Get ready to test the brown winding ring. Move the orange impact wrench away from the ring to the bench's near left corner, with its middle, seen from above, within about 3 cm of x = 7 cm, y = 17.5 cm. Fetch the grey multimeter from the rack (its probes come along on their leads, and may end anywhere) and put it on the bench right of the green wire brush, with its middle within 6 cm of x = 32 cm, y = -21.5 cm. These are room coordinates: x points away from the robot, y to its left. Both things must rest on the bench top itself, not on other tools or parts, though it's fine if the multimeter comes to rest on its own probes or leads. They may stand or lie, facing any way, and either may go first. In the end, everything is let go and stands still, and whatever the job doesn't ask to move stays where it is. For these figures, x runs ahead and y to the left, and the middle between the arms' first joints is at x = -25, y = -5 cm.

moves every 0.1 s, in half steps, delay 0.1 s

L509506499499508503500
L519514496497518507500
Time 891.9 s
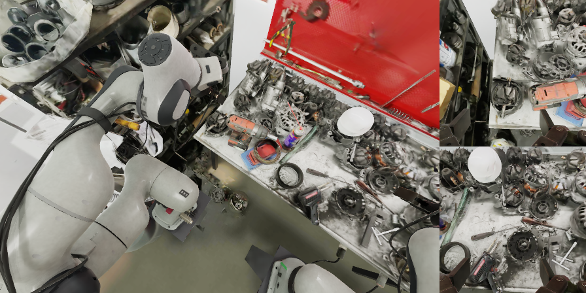C567 R640639268526587541583502444088e542593152 L493640363527588540581501442087e421596229

L534524494495532512500
L548534490494544517500
L557538490492550518500
L560538492491554520500
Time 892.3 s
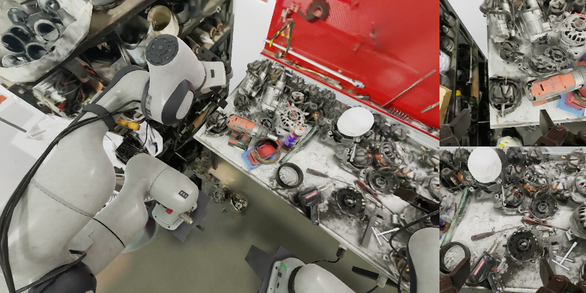C567 R640639268526587541583502444088e542593152 L497644361527590535572505431087e420593233

L559534498492554521500
L558530503493554520500
L557528506494554522500
L557528506494554522500
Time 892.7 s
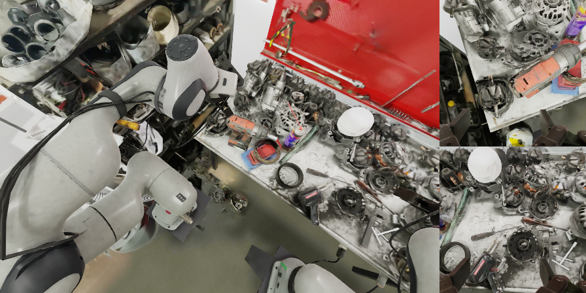C567 R640639268526587541583502444088e542593152 L505651359526593525551508414087e418586243

L557528506494554522500
L557528506494554522500
L557528506493554523500
L557528506493554523500
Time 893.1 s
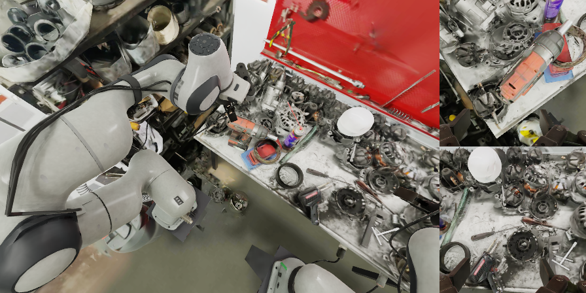C567 R640639268526587541583502444088e542593152 L513656357522596516526510404087e421579254

L554530505493554523500
L552532506493554523500
L550534505493554523500
L545532506493552523500
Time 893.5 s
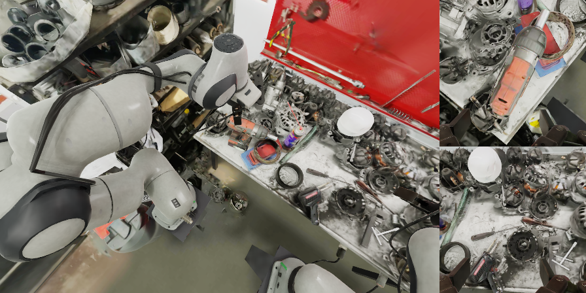C567 R640639268526587541583502444088e542593152 L521662356515598508498509400087e427573265

L533522508494540517500
L527518510496534516500
L522514510497530514500
L520512509497528514500
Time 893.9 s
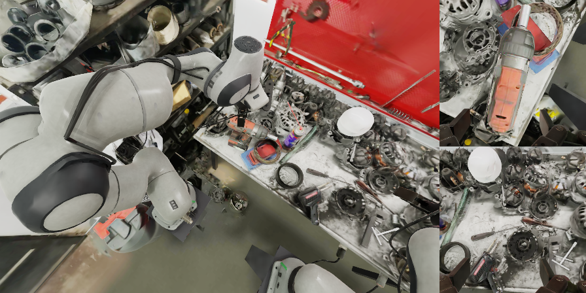C567 R640639268526587541583502444088e542593152 L526667356508600503478505403087e434569274

L517510509497524511500
L512506509499520510500
L511506510498518508500
L510506508498518508500
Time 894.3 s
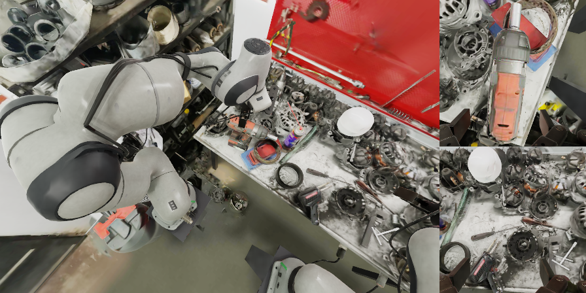C567 R640639268526587541583502444088e542593152 L528670356504600501468503405087e438567278

L511506507496518509500
L510504508498516508500
L508500509498512508500
L506498510499510505500
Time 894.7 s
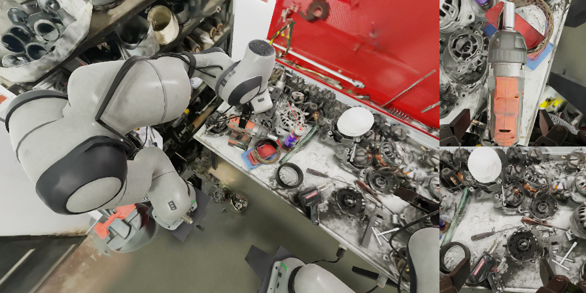C567 R640639268526587541583502444088e542593152 L529672355502600500462501408087e441567279

L503494510500506504500
L501492509500506504500
L501492509500504504500
L502492508
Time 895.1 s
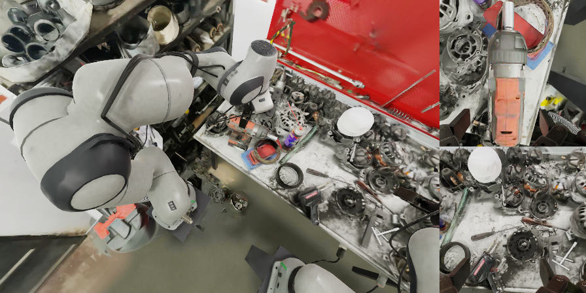C567 R640639268526587541583502444088e542593152 L530672356501600500460500408087e442567280

L502492508
L502492508
L501494506
L501494506
L501494506
L501496506
L501496506
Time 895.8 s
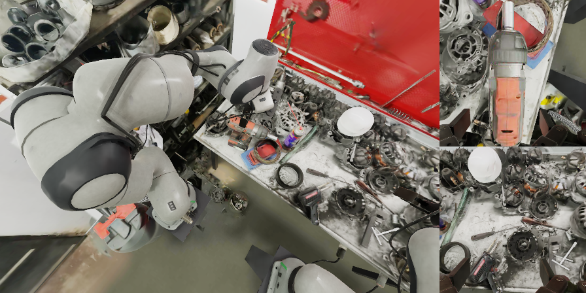C567 R640639268526587541583502444088e542593152 L530672356500600500460500409087e442567281

L501496506
L500496504
L500496504
L502496503
L502498503
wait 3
L499498503
hold
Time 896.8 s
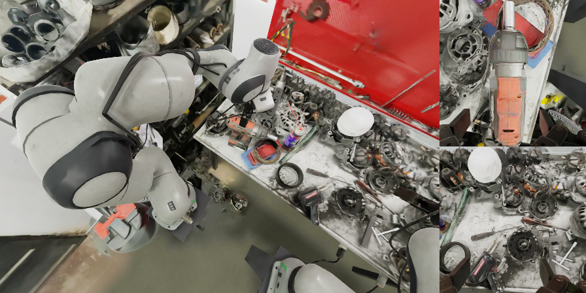C567 R641639268526587541583502444088e542593152 L530672356500600500459500409087e442566281

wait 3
L502518499
L505540497
L506560494
L508572493
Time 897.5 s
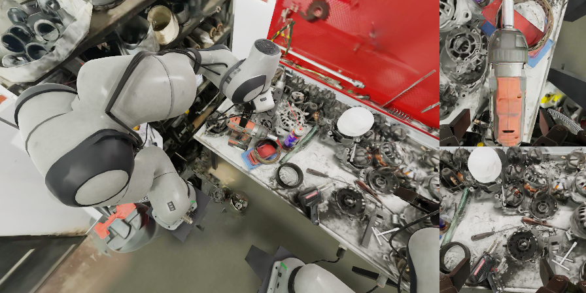C567 R640639268526587541583502444088e542593152 L530673356499600500459499409087e444566282

L507572491
L504564491
L502552492
L502540492501498495500
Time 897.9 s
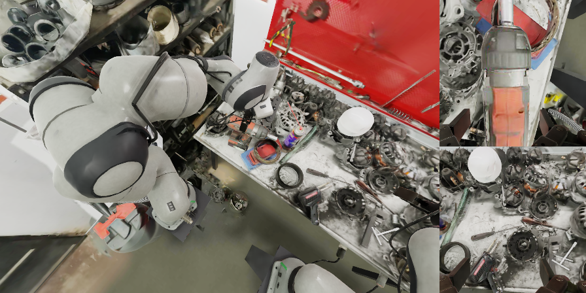C567 R640639268526587541583502444088e542593152 L531683356497600499458498409087e448566285

L500530493501498495500
L500524493501498495500
L500524493501498495500
L500526493500498493500
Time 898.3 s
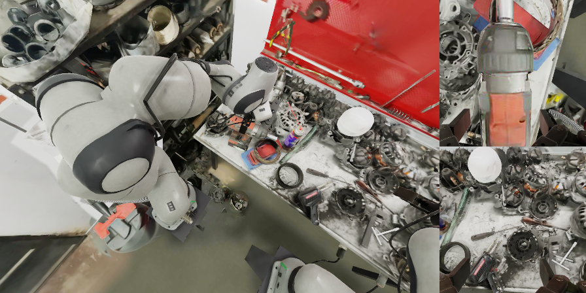C567 R640639268526587541583502444088e542593152 L531687356497600499458498409087e450566286

L500528493501498495500
L500528493501498495500
L500522493501498495500
L500516493501498495500
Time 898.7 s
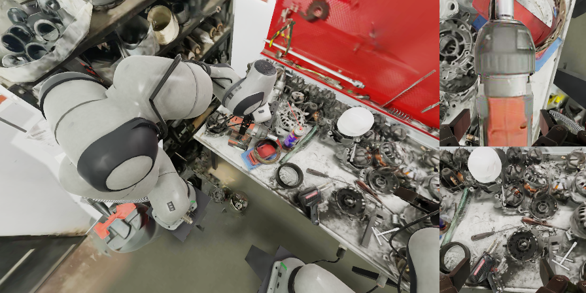C567 R640639268526587541583502444088e542593152 L531689356497600500458498409087e451566287

L500510493501498495460
L500508493501498495460
L500508493500498493460
L500508493500498493460
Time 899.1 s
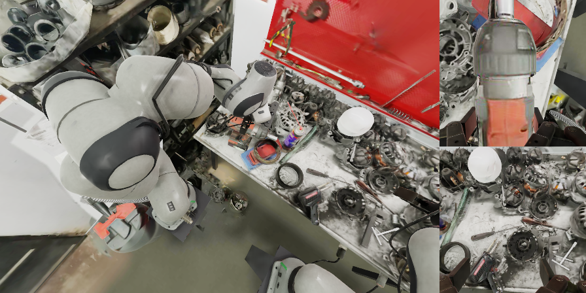C567 R640639268526587541583502444088e542593152 L531690356497600500458498409068e452566287

L500506493500498493460
L500506493500498493460
L500506493500498493460
L500506493500498493490
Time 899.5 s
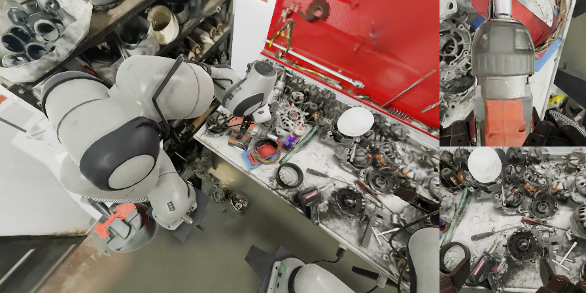C567 R640639268526587541583502444088e542593152 L531690356497600500458498409064e452566287

L500506493500498493490
L500506493500498493490
L500506493500498493490
L500506493500498493490
L500506493500498493490
L500506493500498493490
L500506493500498493490
L500506493500498493490
L500506493500498493490
L500506493500498493490
L500506493500498493490
L505480501503498493490
L511454507505500492490
L513420511505500492490
L515384514505500492490
L509354511505502492490
L513356513507502489490
L507338508510504485490
L507358503510504485490
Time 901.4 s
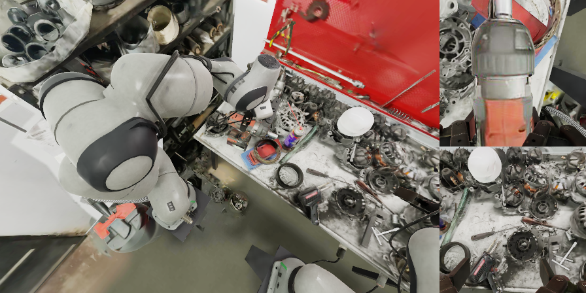C567 R640639268526587541583502444088e542593152 L531684357495600498457496410064e450566286

L476378487509508488490
L452398475509514488490
L450412474509514488490
L441426472509514488490
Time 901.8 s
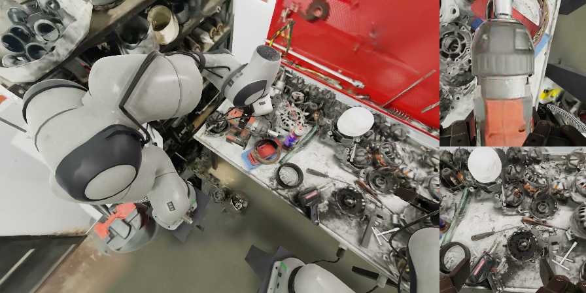C567 R640639268526587541583502444088e542593152 L528677355495600498453496412064e445566283

L443432474511512487490
L446436479511512487490
L453434484511510487490
L467430492512506486490
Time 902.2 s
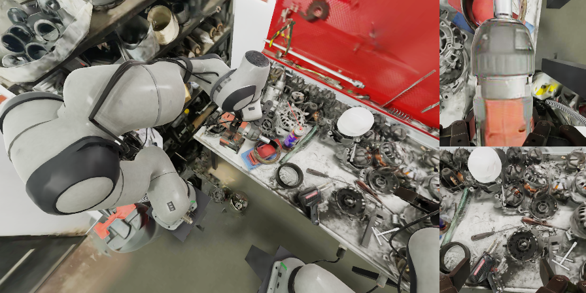C567 R640639268526587541583502444088e542593152 L520678350494600497448495415064e437568279

L478434499512504486490
L486436504512504486490
L492440507512502486490
L494444510512502486490
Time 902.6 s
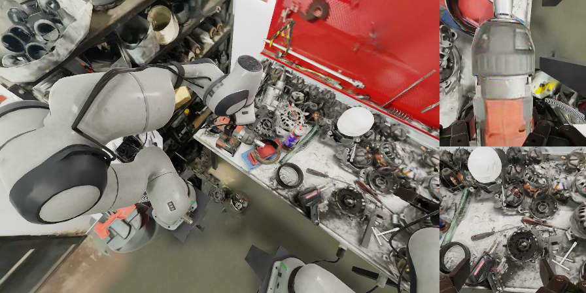C567 R640639268526587541583502444088e542593152 L515680347494600497445494417064e432569276

L497444514512502486490
L498446515514502485490
L500440516514500485490
L504436519513500483490
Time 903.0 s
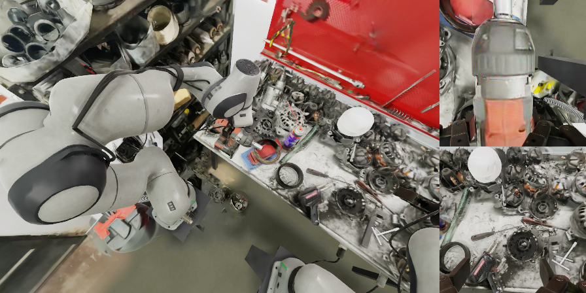C567 R640639268526587541583502444088e542593152 L514682346493600496444493417064e432569276

L505430520513500483490
L507428519513500483490
L507426519514500485490
L507426519514500485490
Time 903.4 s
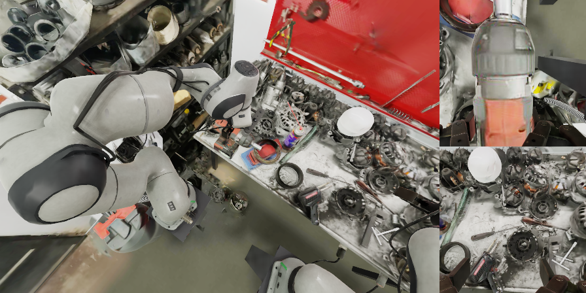C567 R640639268526587541583502444088e542593152 L513683346494600496444493417064e432569276

L507426519514500485490
L507426519514500485490
L507426519514500485490
L505442520517500481490
L501458521520498479490
L500476516518498480490
L501488509516498484490
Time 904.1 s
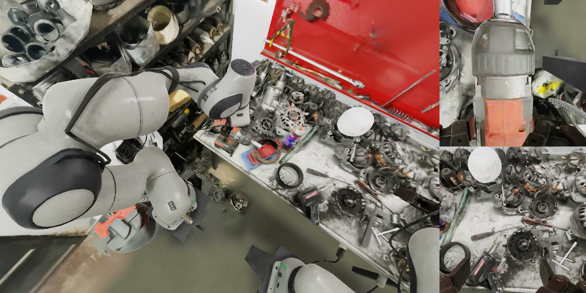C567 R640639268526587541583502444088e542593152 L513682348497600500444498417064e430570274

L504496502512500488490
L509498504508500490490
L513498506506500494490
L515496510504498495490
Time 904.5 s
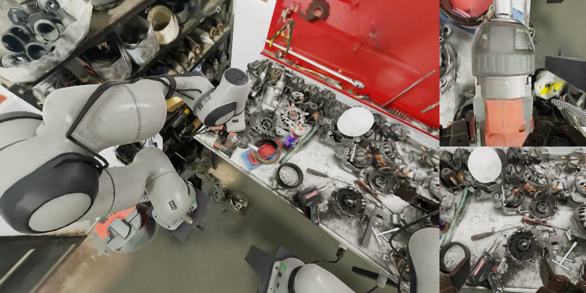C567 R640639268526587541583502444088e542593152 L511687346498600501444500417064e428570273

L518494515
L520490518504498495490
L521488520504498495490
L521490520503498498490
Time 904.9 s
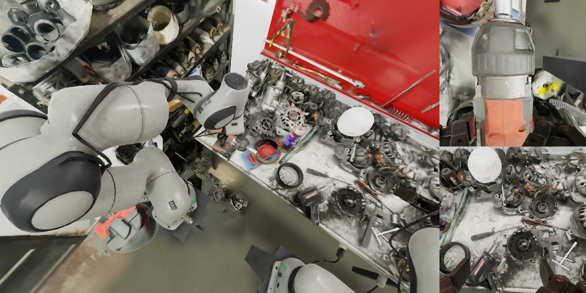C567 R640639268526587541583502444088e542593152 L510690345497600500443498418064e429570273

L520496518
L519502517502498499490
L519508517500498500490
L519508517
L519508517
L518508515
L518508515
L518508515
L518508515
L518508515
L518508515
L518508515
L518508515500498500523
L518508515500498500523
L518508515500498500523
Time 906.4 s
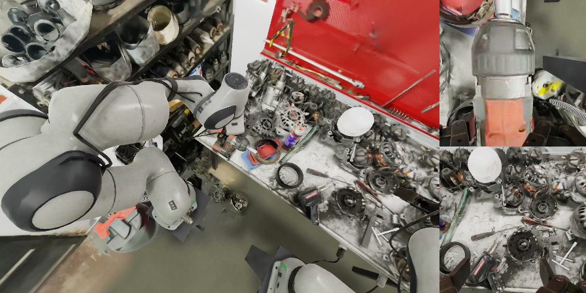C567 R640639268526587541583502444088e542593152 L510690345497600500443498418066e430570274

L517508513500498500518
L509516504498498504506
L505520497
L502522492
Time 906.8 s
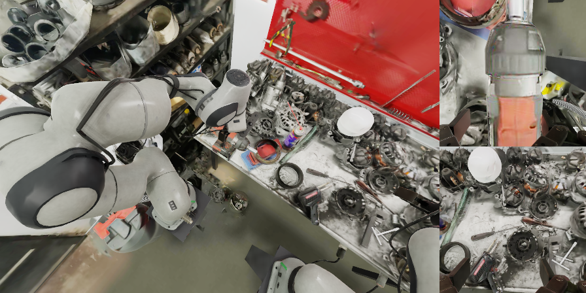C567 R640639268526587541583502444088e542593152 L512688348498600501443500418087e431569274

L501522490
L500520488
L500520488
L501520490
L501520490
L501492490
L501462490
L498418489
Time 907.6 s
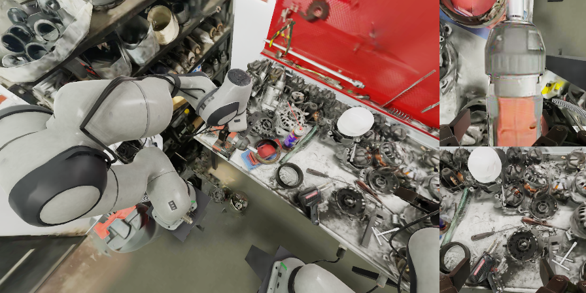C567 R640639268526587541583502444088e542593152 L512688348497600501443499418087e431569275

L497378488
L477356485504498507461
L457350482509498511461
L427362478515498521461
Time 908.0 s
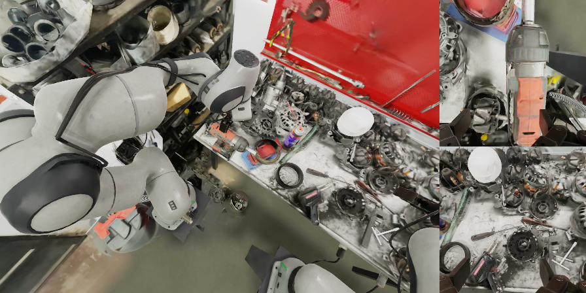C567 R640639268526587541583502444088e542593152 L512672351493600502444498417079e429571272

L403374485520498530477
L389386494525496534491
L384392497526494536500
L379402500526492536500
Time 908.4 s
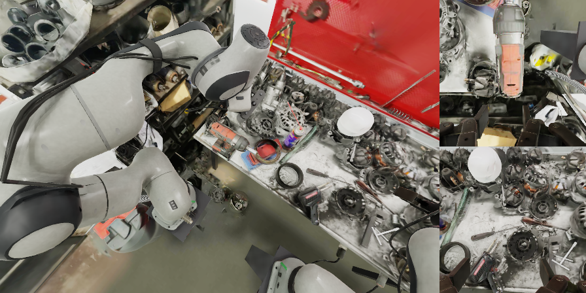C567 R640639268526587541583502444088e542593152 L501650351479597512443498418047e423574265

L372408499527494538500
L363416500525494539500
L357424499525496539500
L365440496522498533500
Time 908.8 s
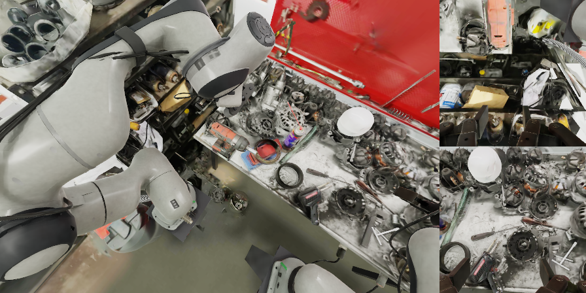C567 R640639268526587541583502444088e542593152 L484634353461589524445498416047e420578258

L378454494520498530500
L385468491518500526500
L411488488512500521500
L411496488512500521500
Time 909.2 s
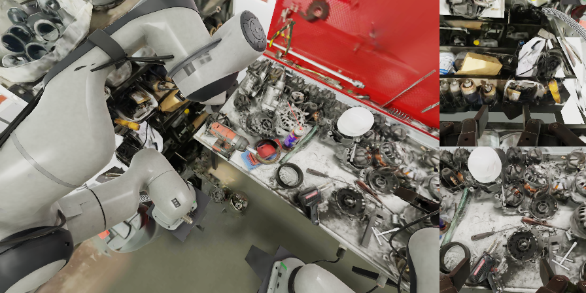C567 R640639268526587541583502444088e542593152 L468623355449580531447499415047e417582252

L405496489513500522500
L393490489515502526500
L415498486512502521500
L411496483512502521500
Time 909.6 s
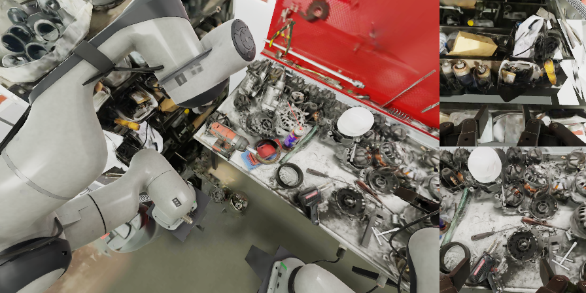C567 R640639268526587541583502444088e542593152 L457619356441572536448499415047e414585248

L405494484513502522500
L394490486515500526500
L415500486512500521500
L413500487512502521500
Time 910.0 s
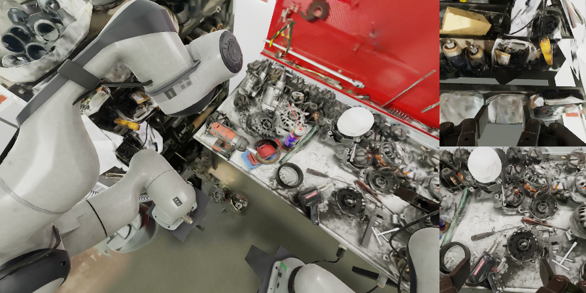C567 R640639268526587541583502444088e542593152 L446615357434564540448500415047e411591243

L408496490513502522500
L399492490514502524500
L418504488508502518500
L415508490510502517500
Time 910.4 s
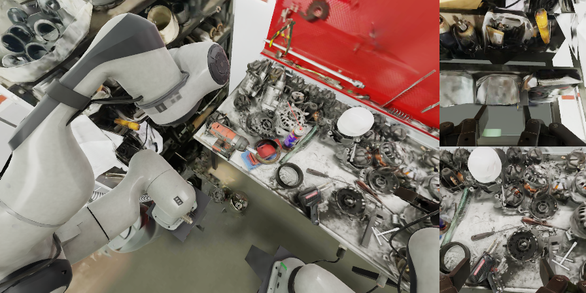C567 R640639268526587541583502444088e542593152 L434610357428554543449500414047e409597238

L411508495511504519500
L405508501512504521500
L408518506509506515500
L419524509507508512500
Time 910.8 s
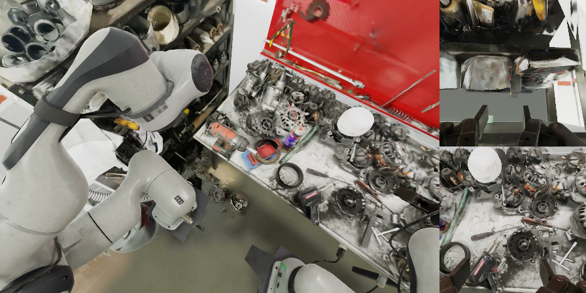C567 R640639268526587541583502444088e542593152 L422606358423545545450500414047e406604234

L432528508505508509500
L447528506505508509500
L461528505504508507500
L472528503503508505500
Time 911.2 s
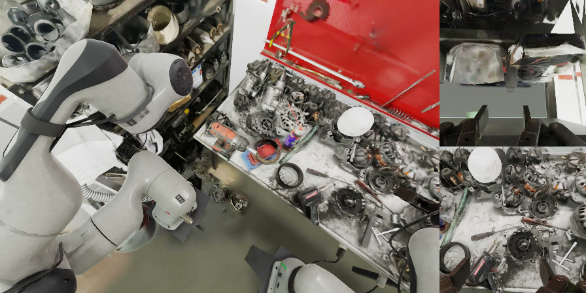C567 R640639268526587541583502444088e542593152 L411606360422541546449500414047e404611231

L478528502501506506500
L482526501501506506500
L484526500501506506500
L484526500501506506500
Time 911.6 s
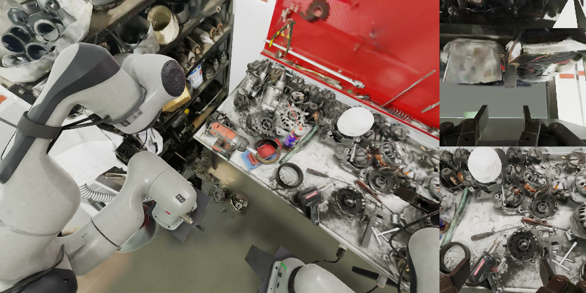C567 R640639268526587541583502444088e542593152 L407607362421540547449500414047e403613230

L484526500501508506500
L489526497502508503500
L494524494502508503500
L499522491502506503500e506540471
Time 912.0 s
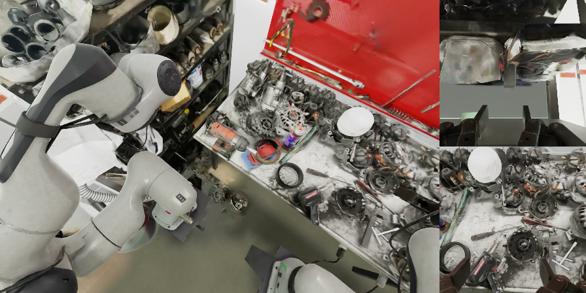C567 R640639268526587541583502444088e542593152 L404608363421540547449500414047e403614229

L502522492502506503500e507538473
L504522491500506504500
L504522491500506504500
L507522491500506504500
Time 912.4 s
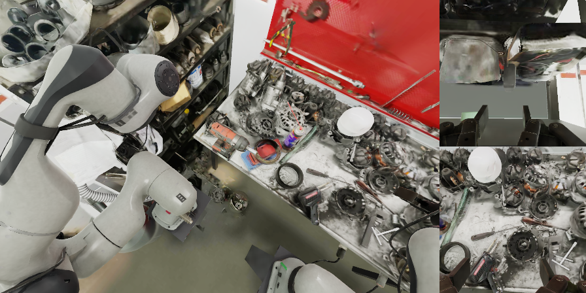C567 R640639268526587541583502444088e542593152 L404608363422540547449501414047e404614228

L507522491500506504500
L507522491500506504500
L507522491500506504500
L507522491500506504500
L507522491500506504500
L504520491502506503500
L501512490
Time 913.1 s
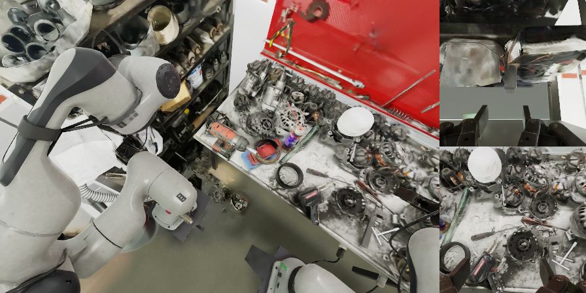C567 R640639268526587541583502444088e542593152 L404609363422540548447500415047e404615228

L499506491
L500500493
hold
hold
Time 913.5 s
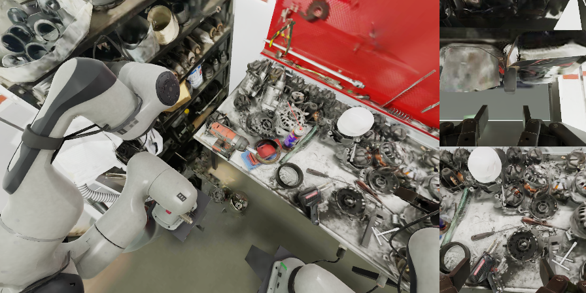C567 R640639268526587541583502444088e542593152 L404611362422539550446500416047e404619226

hold
hold
hold
hold
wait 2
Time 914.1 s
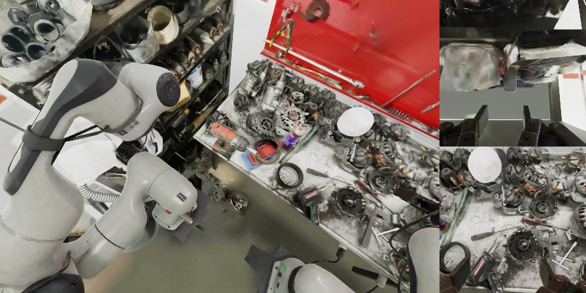C567 R640639268526587541583502444088e542593152 L404611362422538550446500416047e404619226

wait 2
L478508513
L457514526
L436526541
L424536548498504497500e511498491
L439532538e518494487
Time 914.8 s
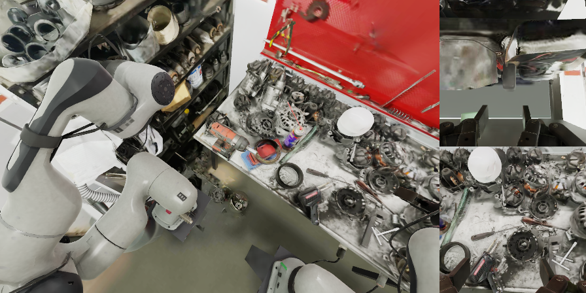C567 R640639268526587541583502444088e542593152 L399611366422536550446500416047e403620225

L438532537
L434528537
L429534545
L427540550e506454518
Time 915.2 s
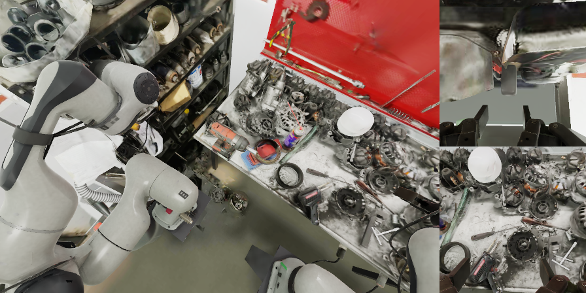C567 R640639268526587541583502444088e542593152 L389615371423536553444501417047e405621224

L445530540495498496500e510448517
L444524538495494499500
L441516537494492501500
L443516536494492501500
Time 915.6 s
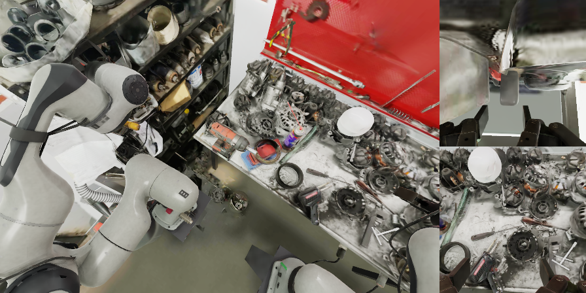C567 R640639268526587541583502444088e542593152 L383620375425537554442502419047e404622224

L445518537495492499500
L449516535495492499500
L454514532497492499500
L462510527497492499500
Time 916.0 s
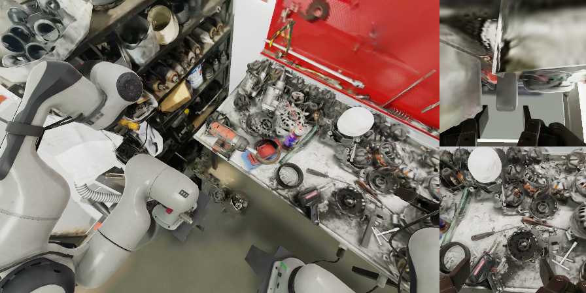C567 R640639268526587541583502444088e542593152 L378622378424537554442500418047e404620225

L467508527497492499500
L467508527499492498500
L466508529499492498500
L465510530499492498500e506440529
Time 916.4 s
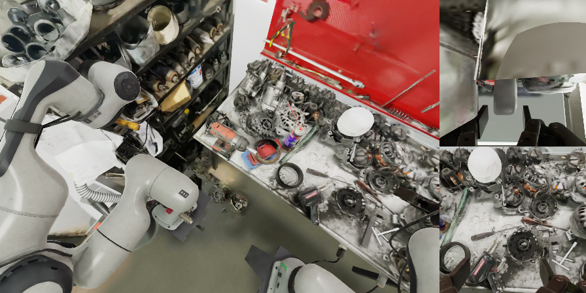C567 R640639268526587541583502444088e542593152 L376623379424537554442500418047e404618226

L466510529499492498500e507438531
L470506527499492498500
L474504523499492498500
L476504519499492498500
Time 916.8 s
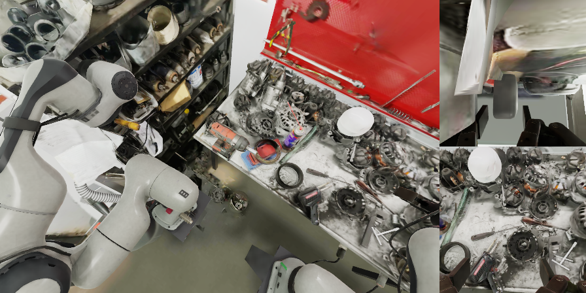C567 R640639268526587541583502444088e542593152 L374624381425537554442500419047e403617227

L478504518499492498500
L477504516499492498500
L477504516499492498500
L477504516499492498500
L477504516499492498500
L477504516499492498500
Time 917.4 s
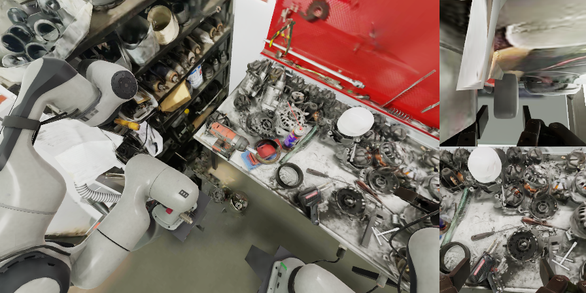C567 R640639268526587541583502444088e542593152 L374624381425538554442501419047e404616227

L481504516497492499500
L488506514497494502500
L498506513495498503500
L503508510
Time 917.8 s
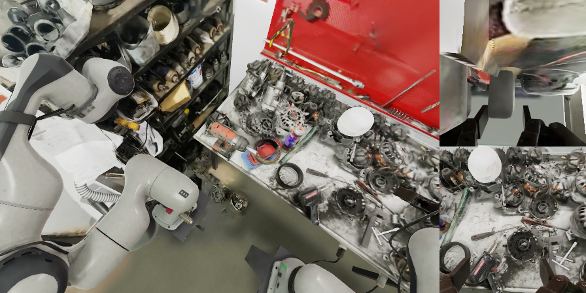C567 R640639268526587541583502444088e542593152 L371624382423538552445502417047e404614228

L504506507
L503506505
L503506505
L505506504
L505506504
L505508504
L505508504
L505508504
L505508504
L505508504
L505506504
L505506504
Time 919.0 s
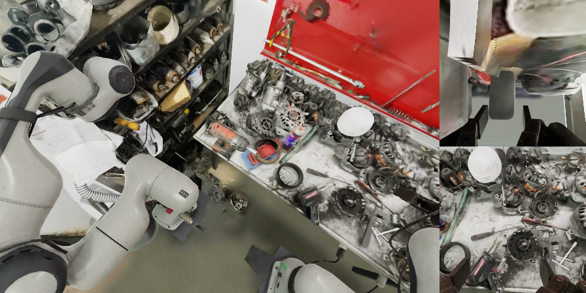C567 R640639268526587541583502444088e542593152 L371624383423538552445501417047e405612229

L504504502
hold
hold
hold
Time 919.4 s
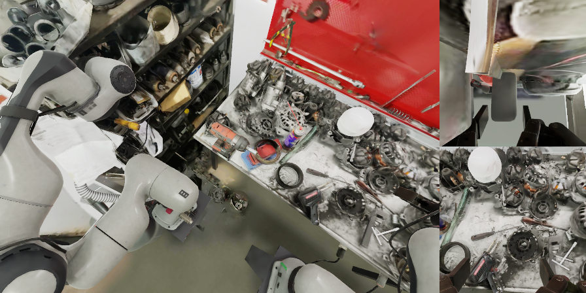C567 R640639268526587541583502444088e542593152 L371624383423538552444500417047e404611230

hold
L497504502
L491506505
L491504505
L493502504
L495498503500498500460
L495496503500498500460
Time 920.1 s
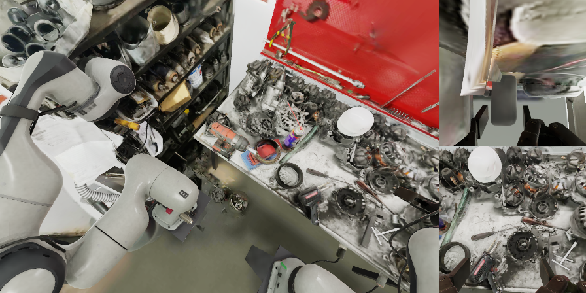C567 R640639268526587541583502444088e542593152 L371626384423539551444500417047e404611230

L495496503500498500460
L497496502500498500466
L496496500500498500466
L496496500500498500466
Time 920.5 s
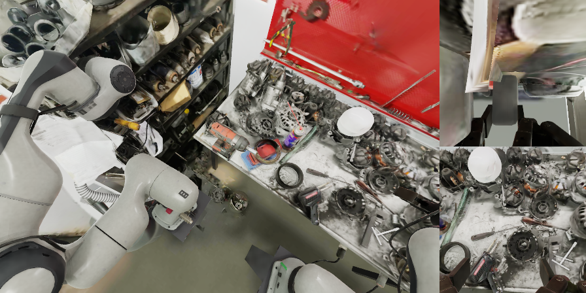C567 R640639268526587541583502444088e542593152 L371625384423539551444500417034e404611230

L496496500
L496496500
L496496500
L496496500
L500480496506498506490
L507464491511496514490
L509452483514494520490
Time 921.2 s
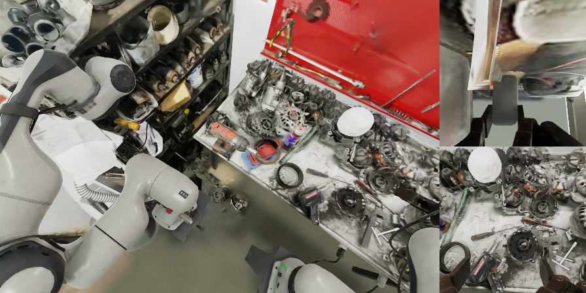C567 R640639268526587541583502444088e542593152 L370625384423538551445500417034e404610230

L513444476514492524490
L518456471512492521490
L517468469507494517490e536492474
L513478467505494513490e539492472
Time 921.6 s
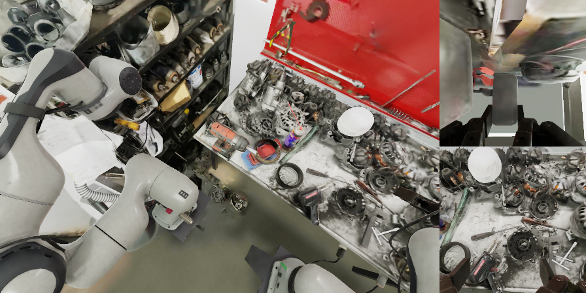C567 R640639268526587541583502444088e542593152 L371619383419529551447501415034e405610230

L508482463504492511490
L507484461503492510490
L507488468502494508490
L507492473501496506490
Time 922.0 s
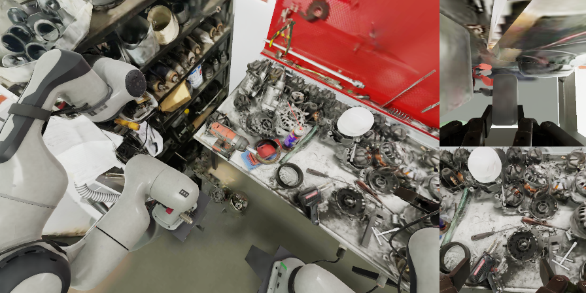C567 R640639268526587541583502444088e542593152 L372617381417526549449501414034e407609229

L506496478501496506490
L504496479500496504490
L504496479
L505496481
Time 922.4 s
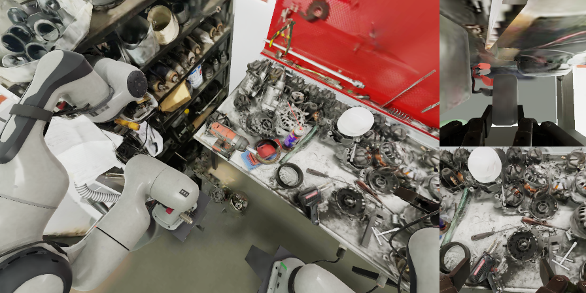C567 R641639268526587541583502444088e542593152 L372617380416525549450501414034e408609228

L505496481
L505496481
L525494467499496503490
L542490454497494499490
L560490441497492495490
L567488437496492493490
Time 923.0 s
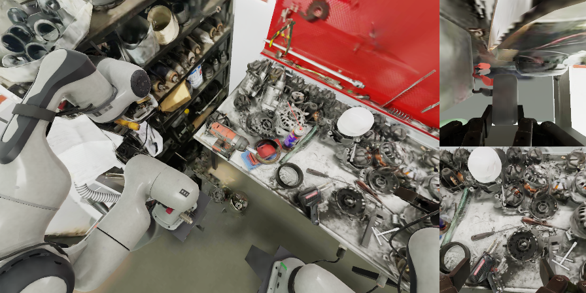C567 R641639268526587541583502444088e542593152 L376616378416526547451500413034e409608228

L574486433496492493490e534516463
L576484432497494490490e531518466
L552488443499496494490
L551486444499496494490
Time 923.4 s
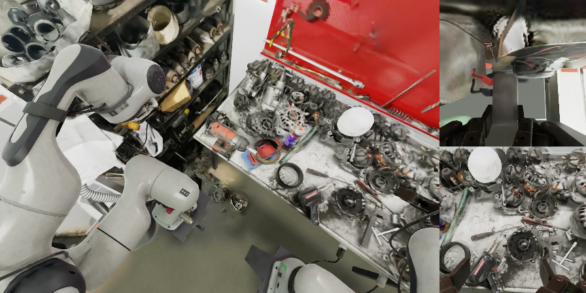C567 R641639268526587541583502444088e542593152 L387614372415531542455499411034e413605226

L556490441498494492490
L545492450499496494490
L555486451500498496490
L565490452500498493490
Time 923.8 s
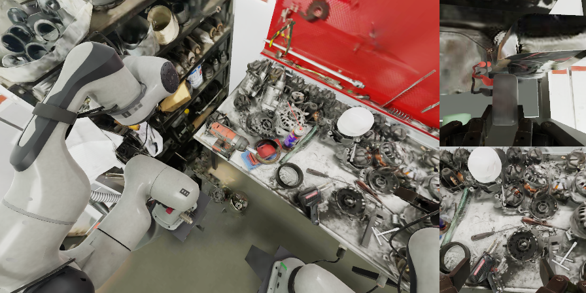C567 R641639268526587541583502444088e542593152 L395612366414533539458499409034e416604225

L561492457500500493490
L570488456501500495490
L575488458500502493490
L577488457500502493490
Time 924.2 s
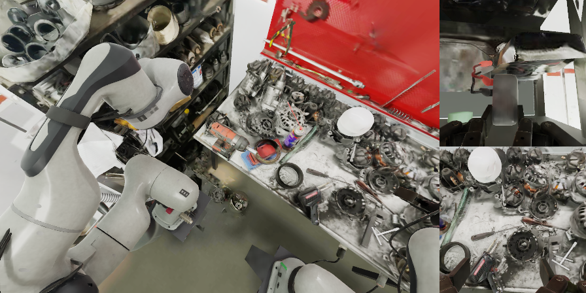C567 R641639268526587541583502444088e542593152 L406611360414535537460499408034e418604225

L582486458
L582484458499500494490
L581484461
L585486466497498495490
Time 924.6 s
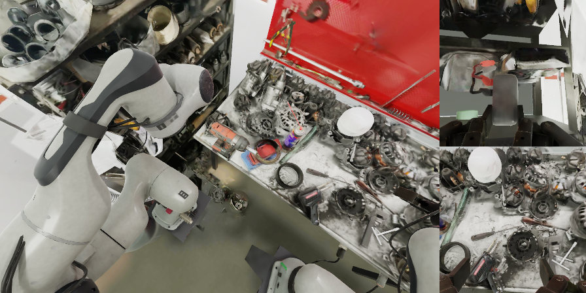C567 R641639268526587541583502444088e542593152 L418610354415536538459500409034e418603225

L589486473496498493490
L588488476495498491490
L591490481493498488490
L593492484492496486490
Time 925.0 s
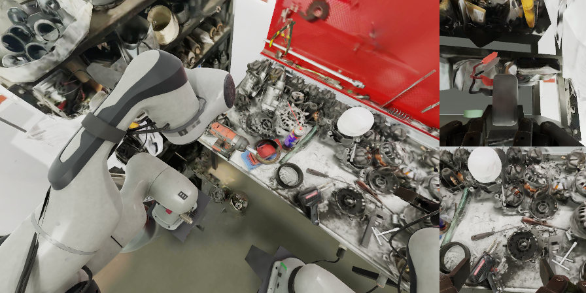C567 R641639268526587541583502444088e542593152 L432609349416539538459501409034e420599227

L596494485491496485490
L568492490491496489490
L570494493490498487490
L574498496490498483490
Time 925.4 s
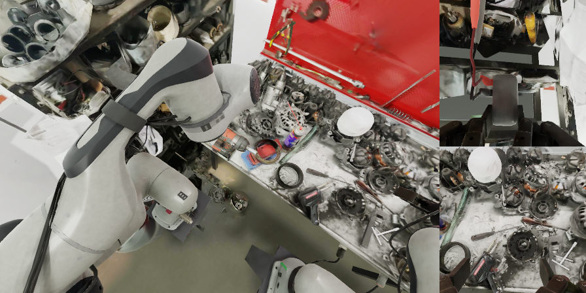C567 R641639268526587541583502444088e542593152 L445609348419545537459501409034e425591231

L586500493488498479490
L568496492491496485490
L571496495490496483490
L577498496489496481490
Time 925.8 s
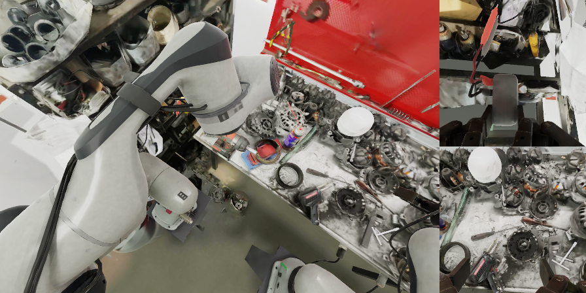C567 R641639268526587541583502444088e542593152 L456610347423552536458501409034e429585236

L587500497487496478490
L565494496490496483490
L568494497490496483490
L573496498489494481490
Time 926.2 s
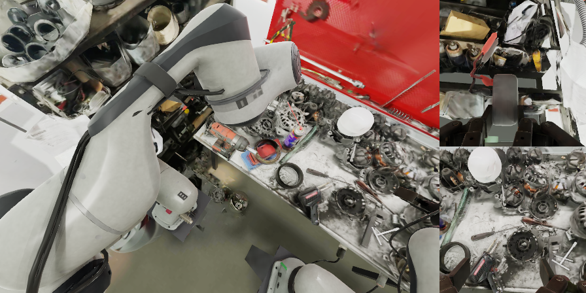C567 R641639268526587541583502444088e542593152 L468612347428560534458501409034e434580241

L584498497488494477490
L563492497490494483490
L567492500490494483490
L572492499489494481490
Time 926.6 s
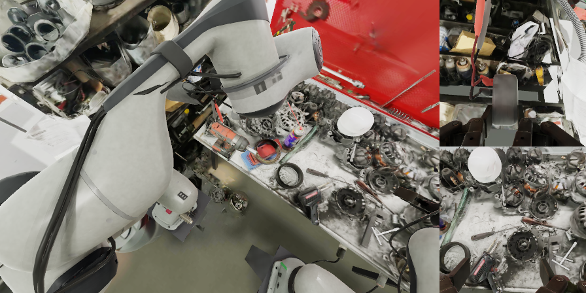C567 R641639268526587541583502444088e542593152 L480613347433568531458501409034e438576247

L583494499488494477490
L563490500490496483490
L567490502489496481490
L574492503489496478490
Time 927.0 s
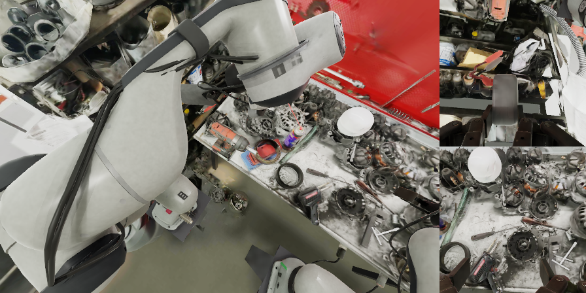C567 R641639268526587541583502444088e542593152 L492614346439574528458500409034e443573252

L584494501488494477490
L568490504490496480490
L572492508490496480490
L577492508491496477490
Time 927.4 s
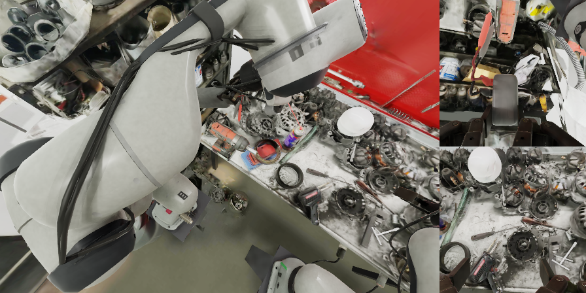C567 R641639268526587541583502444088e542593152 L503615345445580524459500409034e447570258

L588494508490496476490
L571490509492496479490
L573490510492498479490
L581492510490498476490
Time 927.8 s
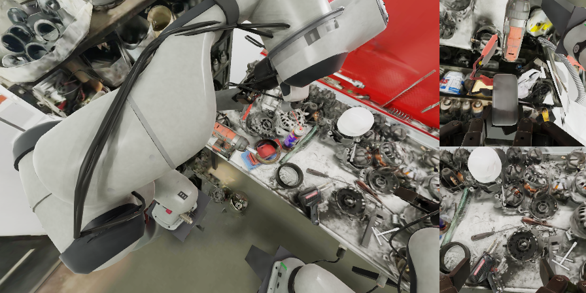C567 R641639268526587541583502444088e542593152 L515617345452585521459499409034e451568263

L591492509489498474490
L571488509492496479490
L573488510492496479490
L582490509490496476490
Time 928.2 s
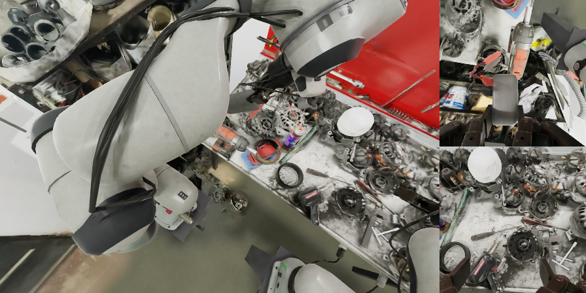C567 R641639268526587541583502444088e542593152 L526618345460590517459499409034e455567269

L594490509491498473490
L573488510491498477490
L576490511491498477490
L581494508490496476490
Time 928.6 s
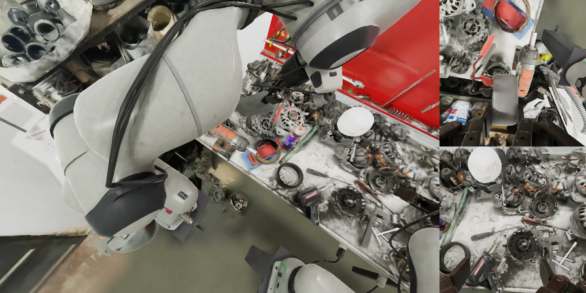C567 R641639268526587541583502444088e542593152 L538620345468594513459499409034e459566274

L593496508491496473490
L574492507492496479490
L577494508491498477490
L583498507490498476490
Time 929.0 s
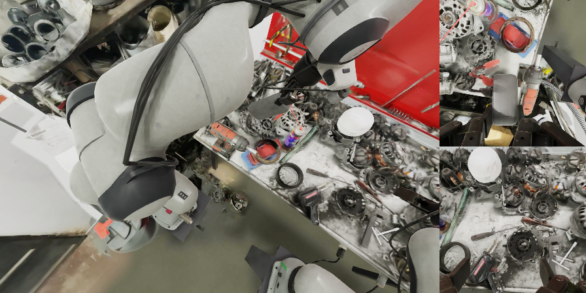C567 R641639268526587541583502444088e542593152 L550622345477597509459499409034e463566279

L595502507490498471490
L573496506493498476490
L575500504491498477490
L579504504490498476490
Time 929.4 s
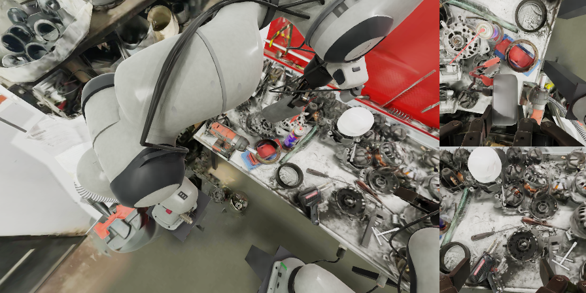C567 R641639268526587541583502444088e542593152 L561626345486599505459499409034e466566284

L591508504491498473490
L573502506493496476490
L573506506491496477490
L577508505490496476490
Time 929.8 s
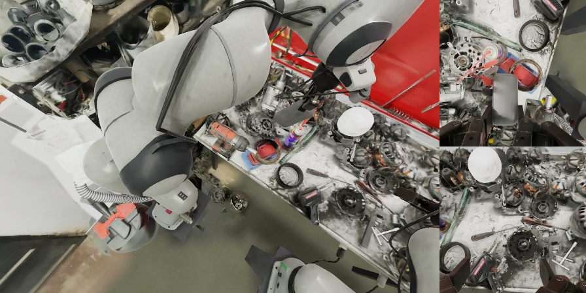C567 R641639268526587541583502444088e542593152 L572630344495600501459499409034e469567287

L589512505491498473490
L570504508493498476490
L570510505493496476490
L573514506492496475490
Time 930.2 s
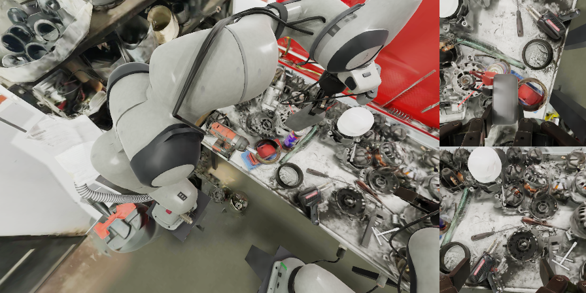C567 R641639268526587541583502444088e542593152 L583636343504600497459499409034e472568291

L582520505491496473490
L561514505494496478490
L562520507492496479490
L567522507493496476490
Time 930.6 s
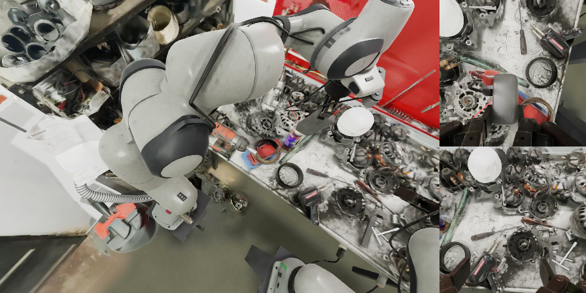C567 R641639268526587541583502444088e542593152 L594641343513599493459498409034e475569295

L577524508491496473490
L559514509493496476490
L557520510494498478490
L562522510495498475490
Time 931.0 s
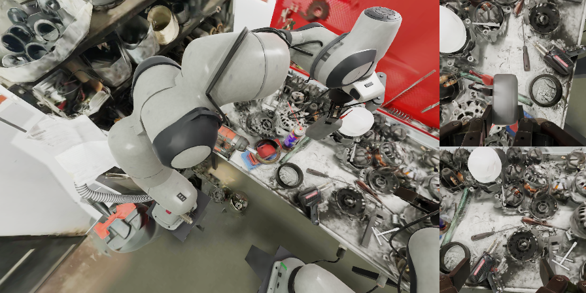C567 R641639268526587541583502444088e542593152 L604648342521597488460498409034e479571300

L571528509494498474490
L553518511497500479490
L549528513496500481490
L549534515498500480490
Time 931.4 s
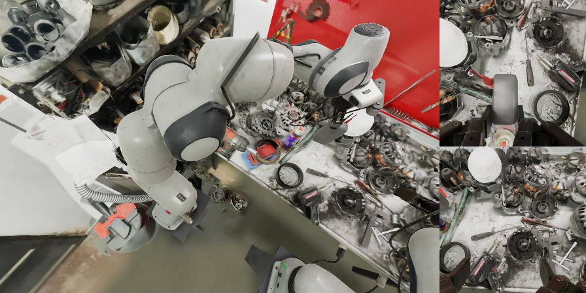C567 R641639268526587541583502444088e542593152 L613656341529595485460498408034e483574304

L553544515497500479490
L540530516499500482490
L531538517499500487490
L527544519500500488490
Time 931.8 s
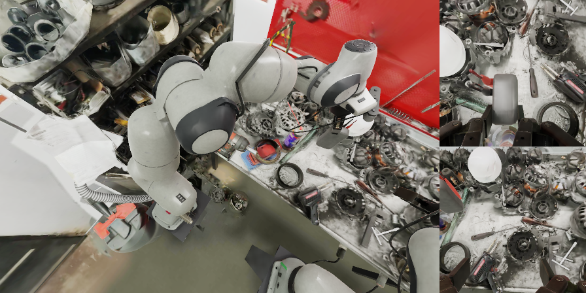C567 R641639268526587541583502444088e542593152 L619665340533593482460497408034e487577308

L527554519502500487490
L521538520503498489490
L518544522504498491490
L514548524505500492490
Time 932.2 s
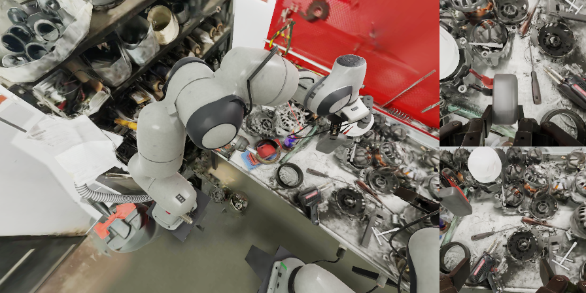C567 R641639268526587541583502444088e542593152 L623676339535592480460496409034e491580312

L514550527507500491490
L511556531508500493490
L508560533509500492490
L503558536510500494490
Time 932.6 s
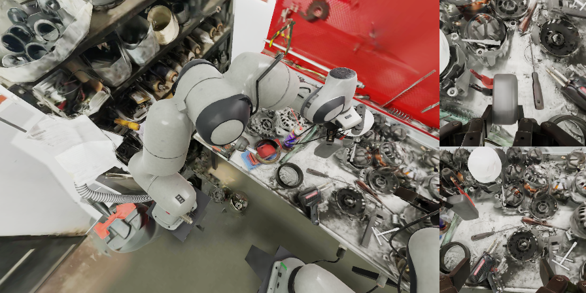C567 R641639268526587541583502444088e542593152 L625688337536591479460495409034e495584315

L500548535510500494490
L498532536510500494490
L498518536510500494490
L496510537510500494490
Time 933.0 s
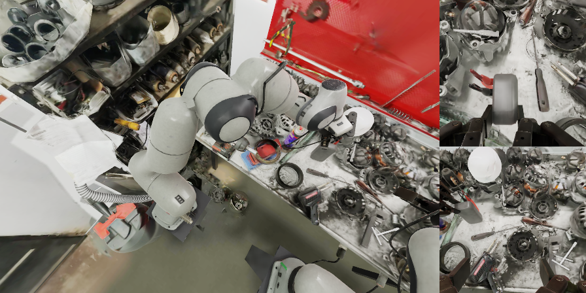C567 R641639268526587541583502444088e542593152 L626699337536591478460494409034e499588318

L496498537511500496490
L496496537511500496490
L496496537511500496490
L495500535511498496490
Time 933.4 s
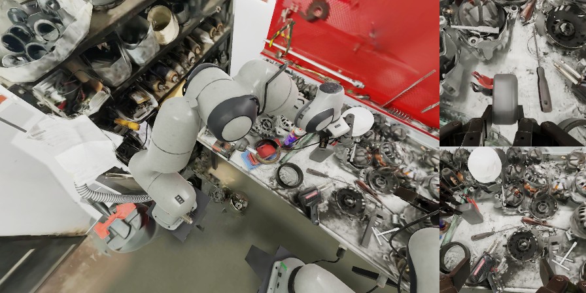C567 R641639268526587541583502444088e542593152 L626702337536591479460495409034e500590319

L495506535511498496490
L494512536510498497490
L491518536510498497490
L490518534508500498490
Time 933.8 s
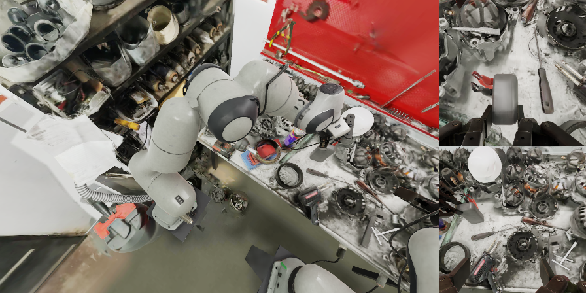C567 R641639268526587541583502444088e542593152 L626702337537591479460496409034e500590319

L488518535508500498490
L488518535508500498490
L488518535508500498490
L488518535508500498490
L488518535508500498490
L488518535508500498490
L487518533508500498490
L487518533508500498490
L493512523508500498490
L495506512508500498490
L495506512508500498536
L492506514508500498536
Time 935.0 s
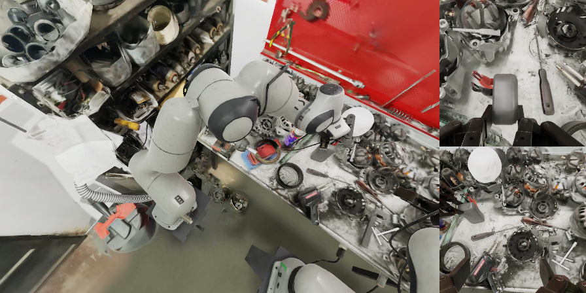C567 R641639268526587541583502444088e542593152 L627702337538590480460496409034e500590319

L491506520508498498536
L490504527508498498529
L491498531508496498517
L490494534508496498505
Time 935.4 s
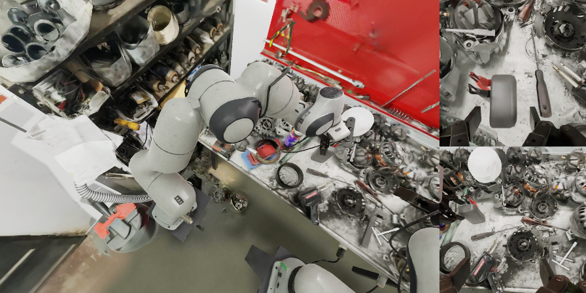C567 R641639268526587541583502444088e542593152 L627704335537590479459496409067e501590318

L491492536508496498500
L491490536508496498500
L491490536508496498500
L491490536508496498500
L491490536508496498500
L491490536508496498500
L491490528508498498500
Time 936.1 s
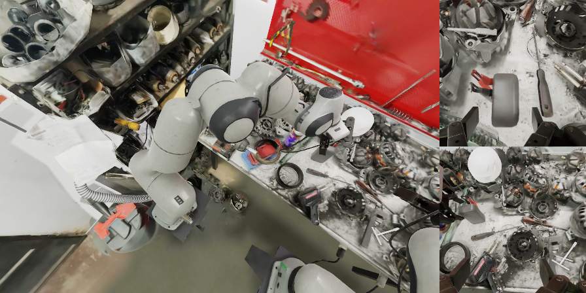C567 R641639268526587541583502444088e542593152 L627704336538590480460497409070e501590319

L480468521506500499500
L471444515
L456410517
L441386519
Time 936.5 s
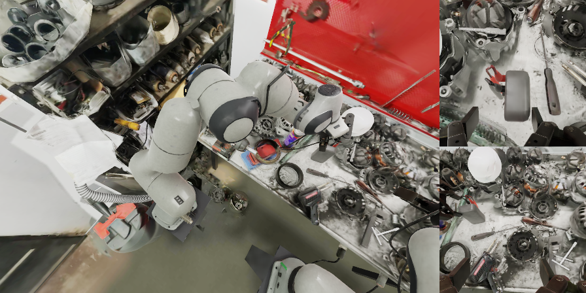C567 R641639268526587541583502444088e542593152 L627701340540590483461500408070e499589318

L431382513
L431390506
L444426496
L458460488
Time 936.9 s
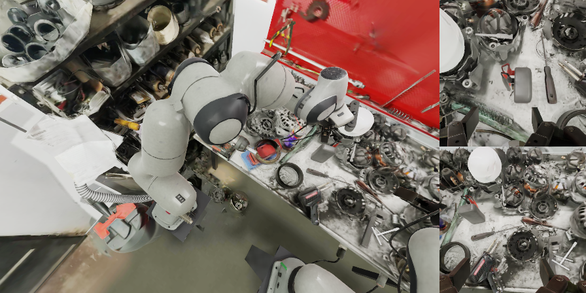C567 R641639268526587541583502444088e542593152 L622686345539591485462501408070e493582314

L472486484
L480498482496504500500
L485498483496504500500
L487494487495504499500
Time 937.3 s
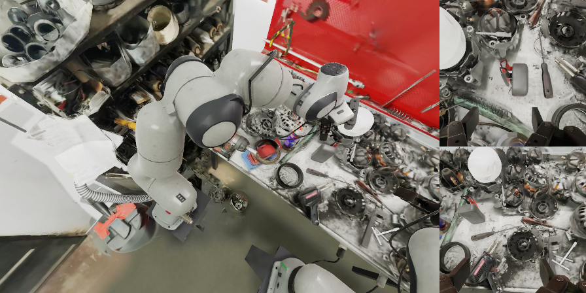C567 R641639268526587541583502444088e542593152 L619683344538591486461502408070e490580312

L490492487495504499500
L489492490
L489492490
L489492490
L489492490
L489492490
L489492490
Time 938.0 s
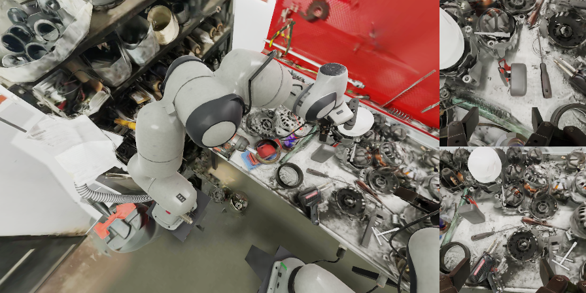C567 R641639268526587541583502444088e542593152 L619683344539591484461501408070e490580312

L491492493
L492492495
L492494495
L492494495
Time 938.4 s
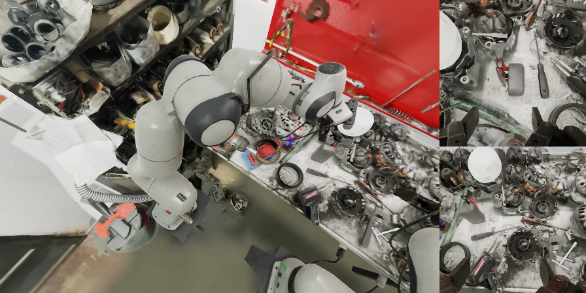C567 R641639268526587541583502444088e542593152 L618683343539591483460500408070e489579312

L493494497
L493494497
L493492497
L493492497
L493494497
L493494497
L493494497
L493494497
L493494497
L493494497
L496496498
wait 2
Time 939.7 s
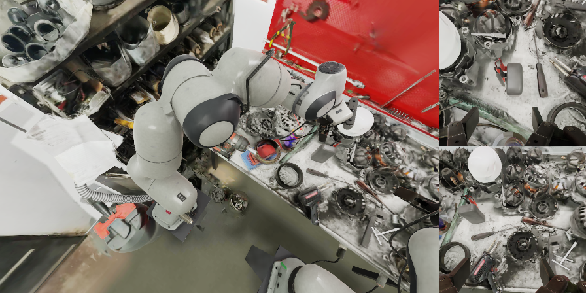C567 R641639268526587541583502444088e542593152 L617682343539591483460500408070e489579312

hold
hold
hold
hold
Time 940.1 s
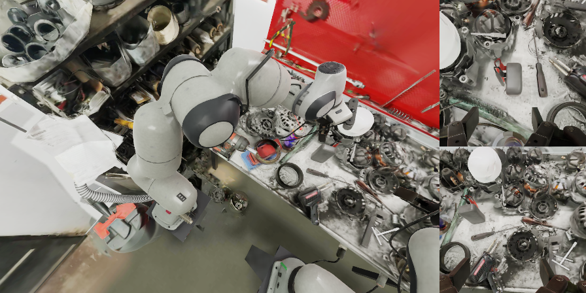C567 R641639268526587541583502444088e542593152 L617682343538591483460500408070e488579311

hold
hold
hold
hold
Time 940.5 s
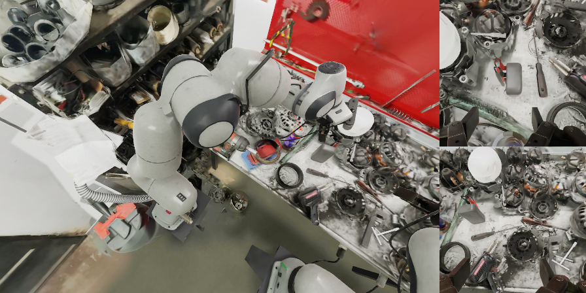C567 R641639268526587541583502444088e542593152 L617682343538591483460500408070e488579311

done
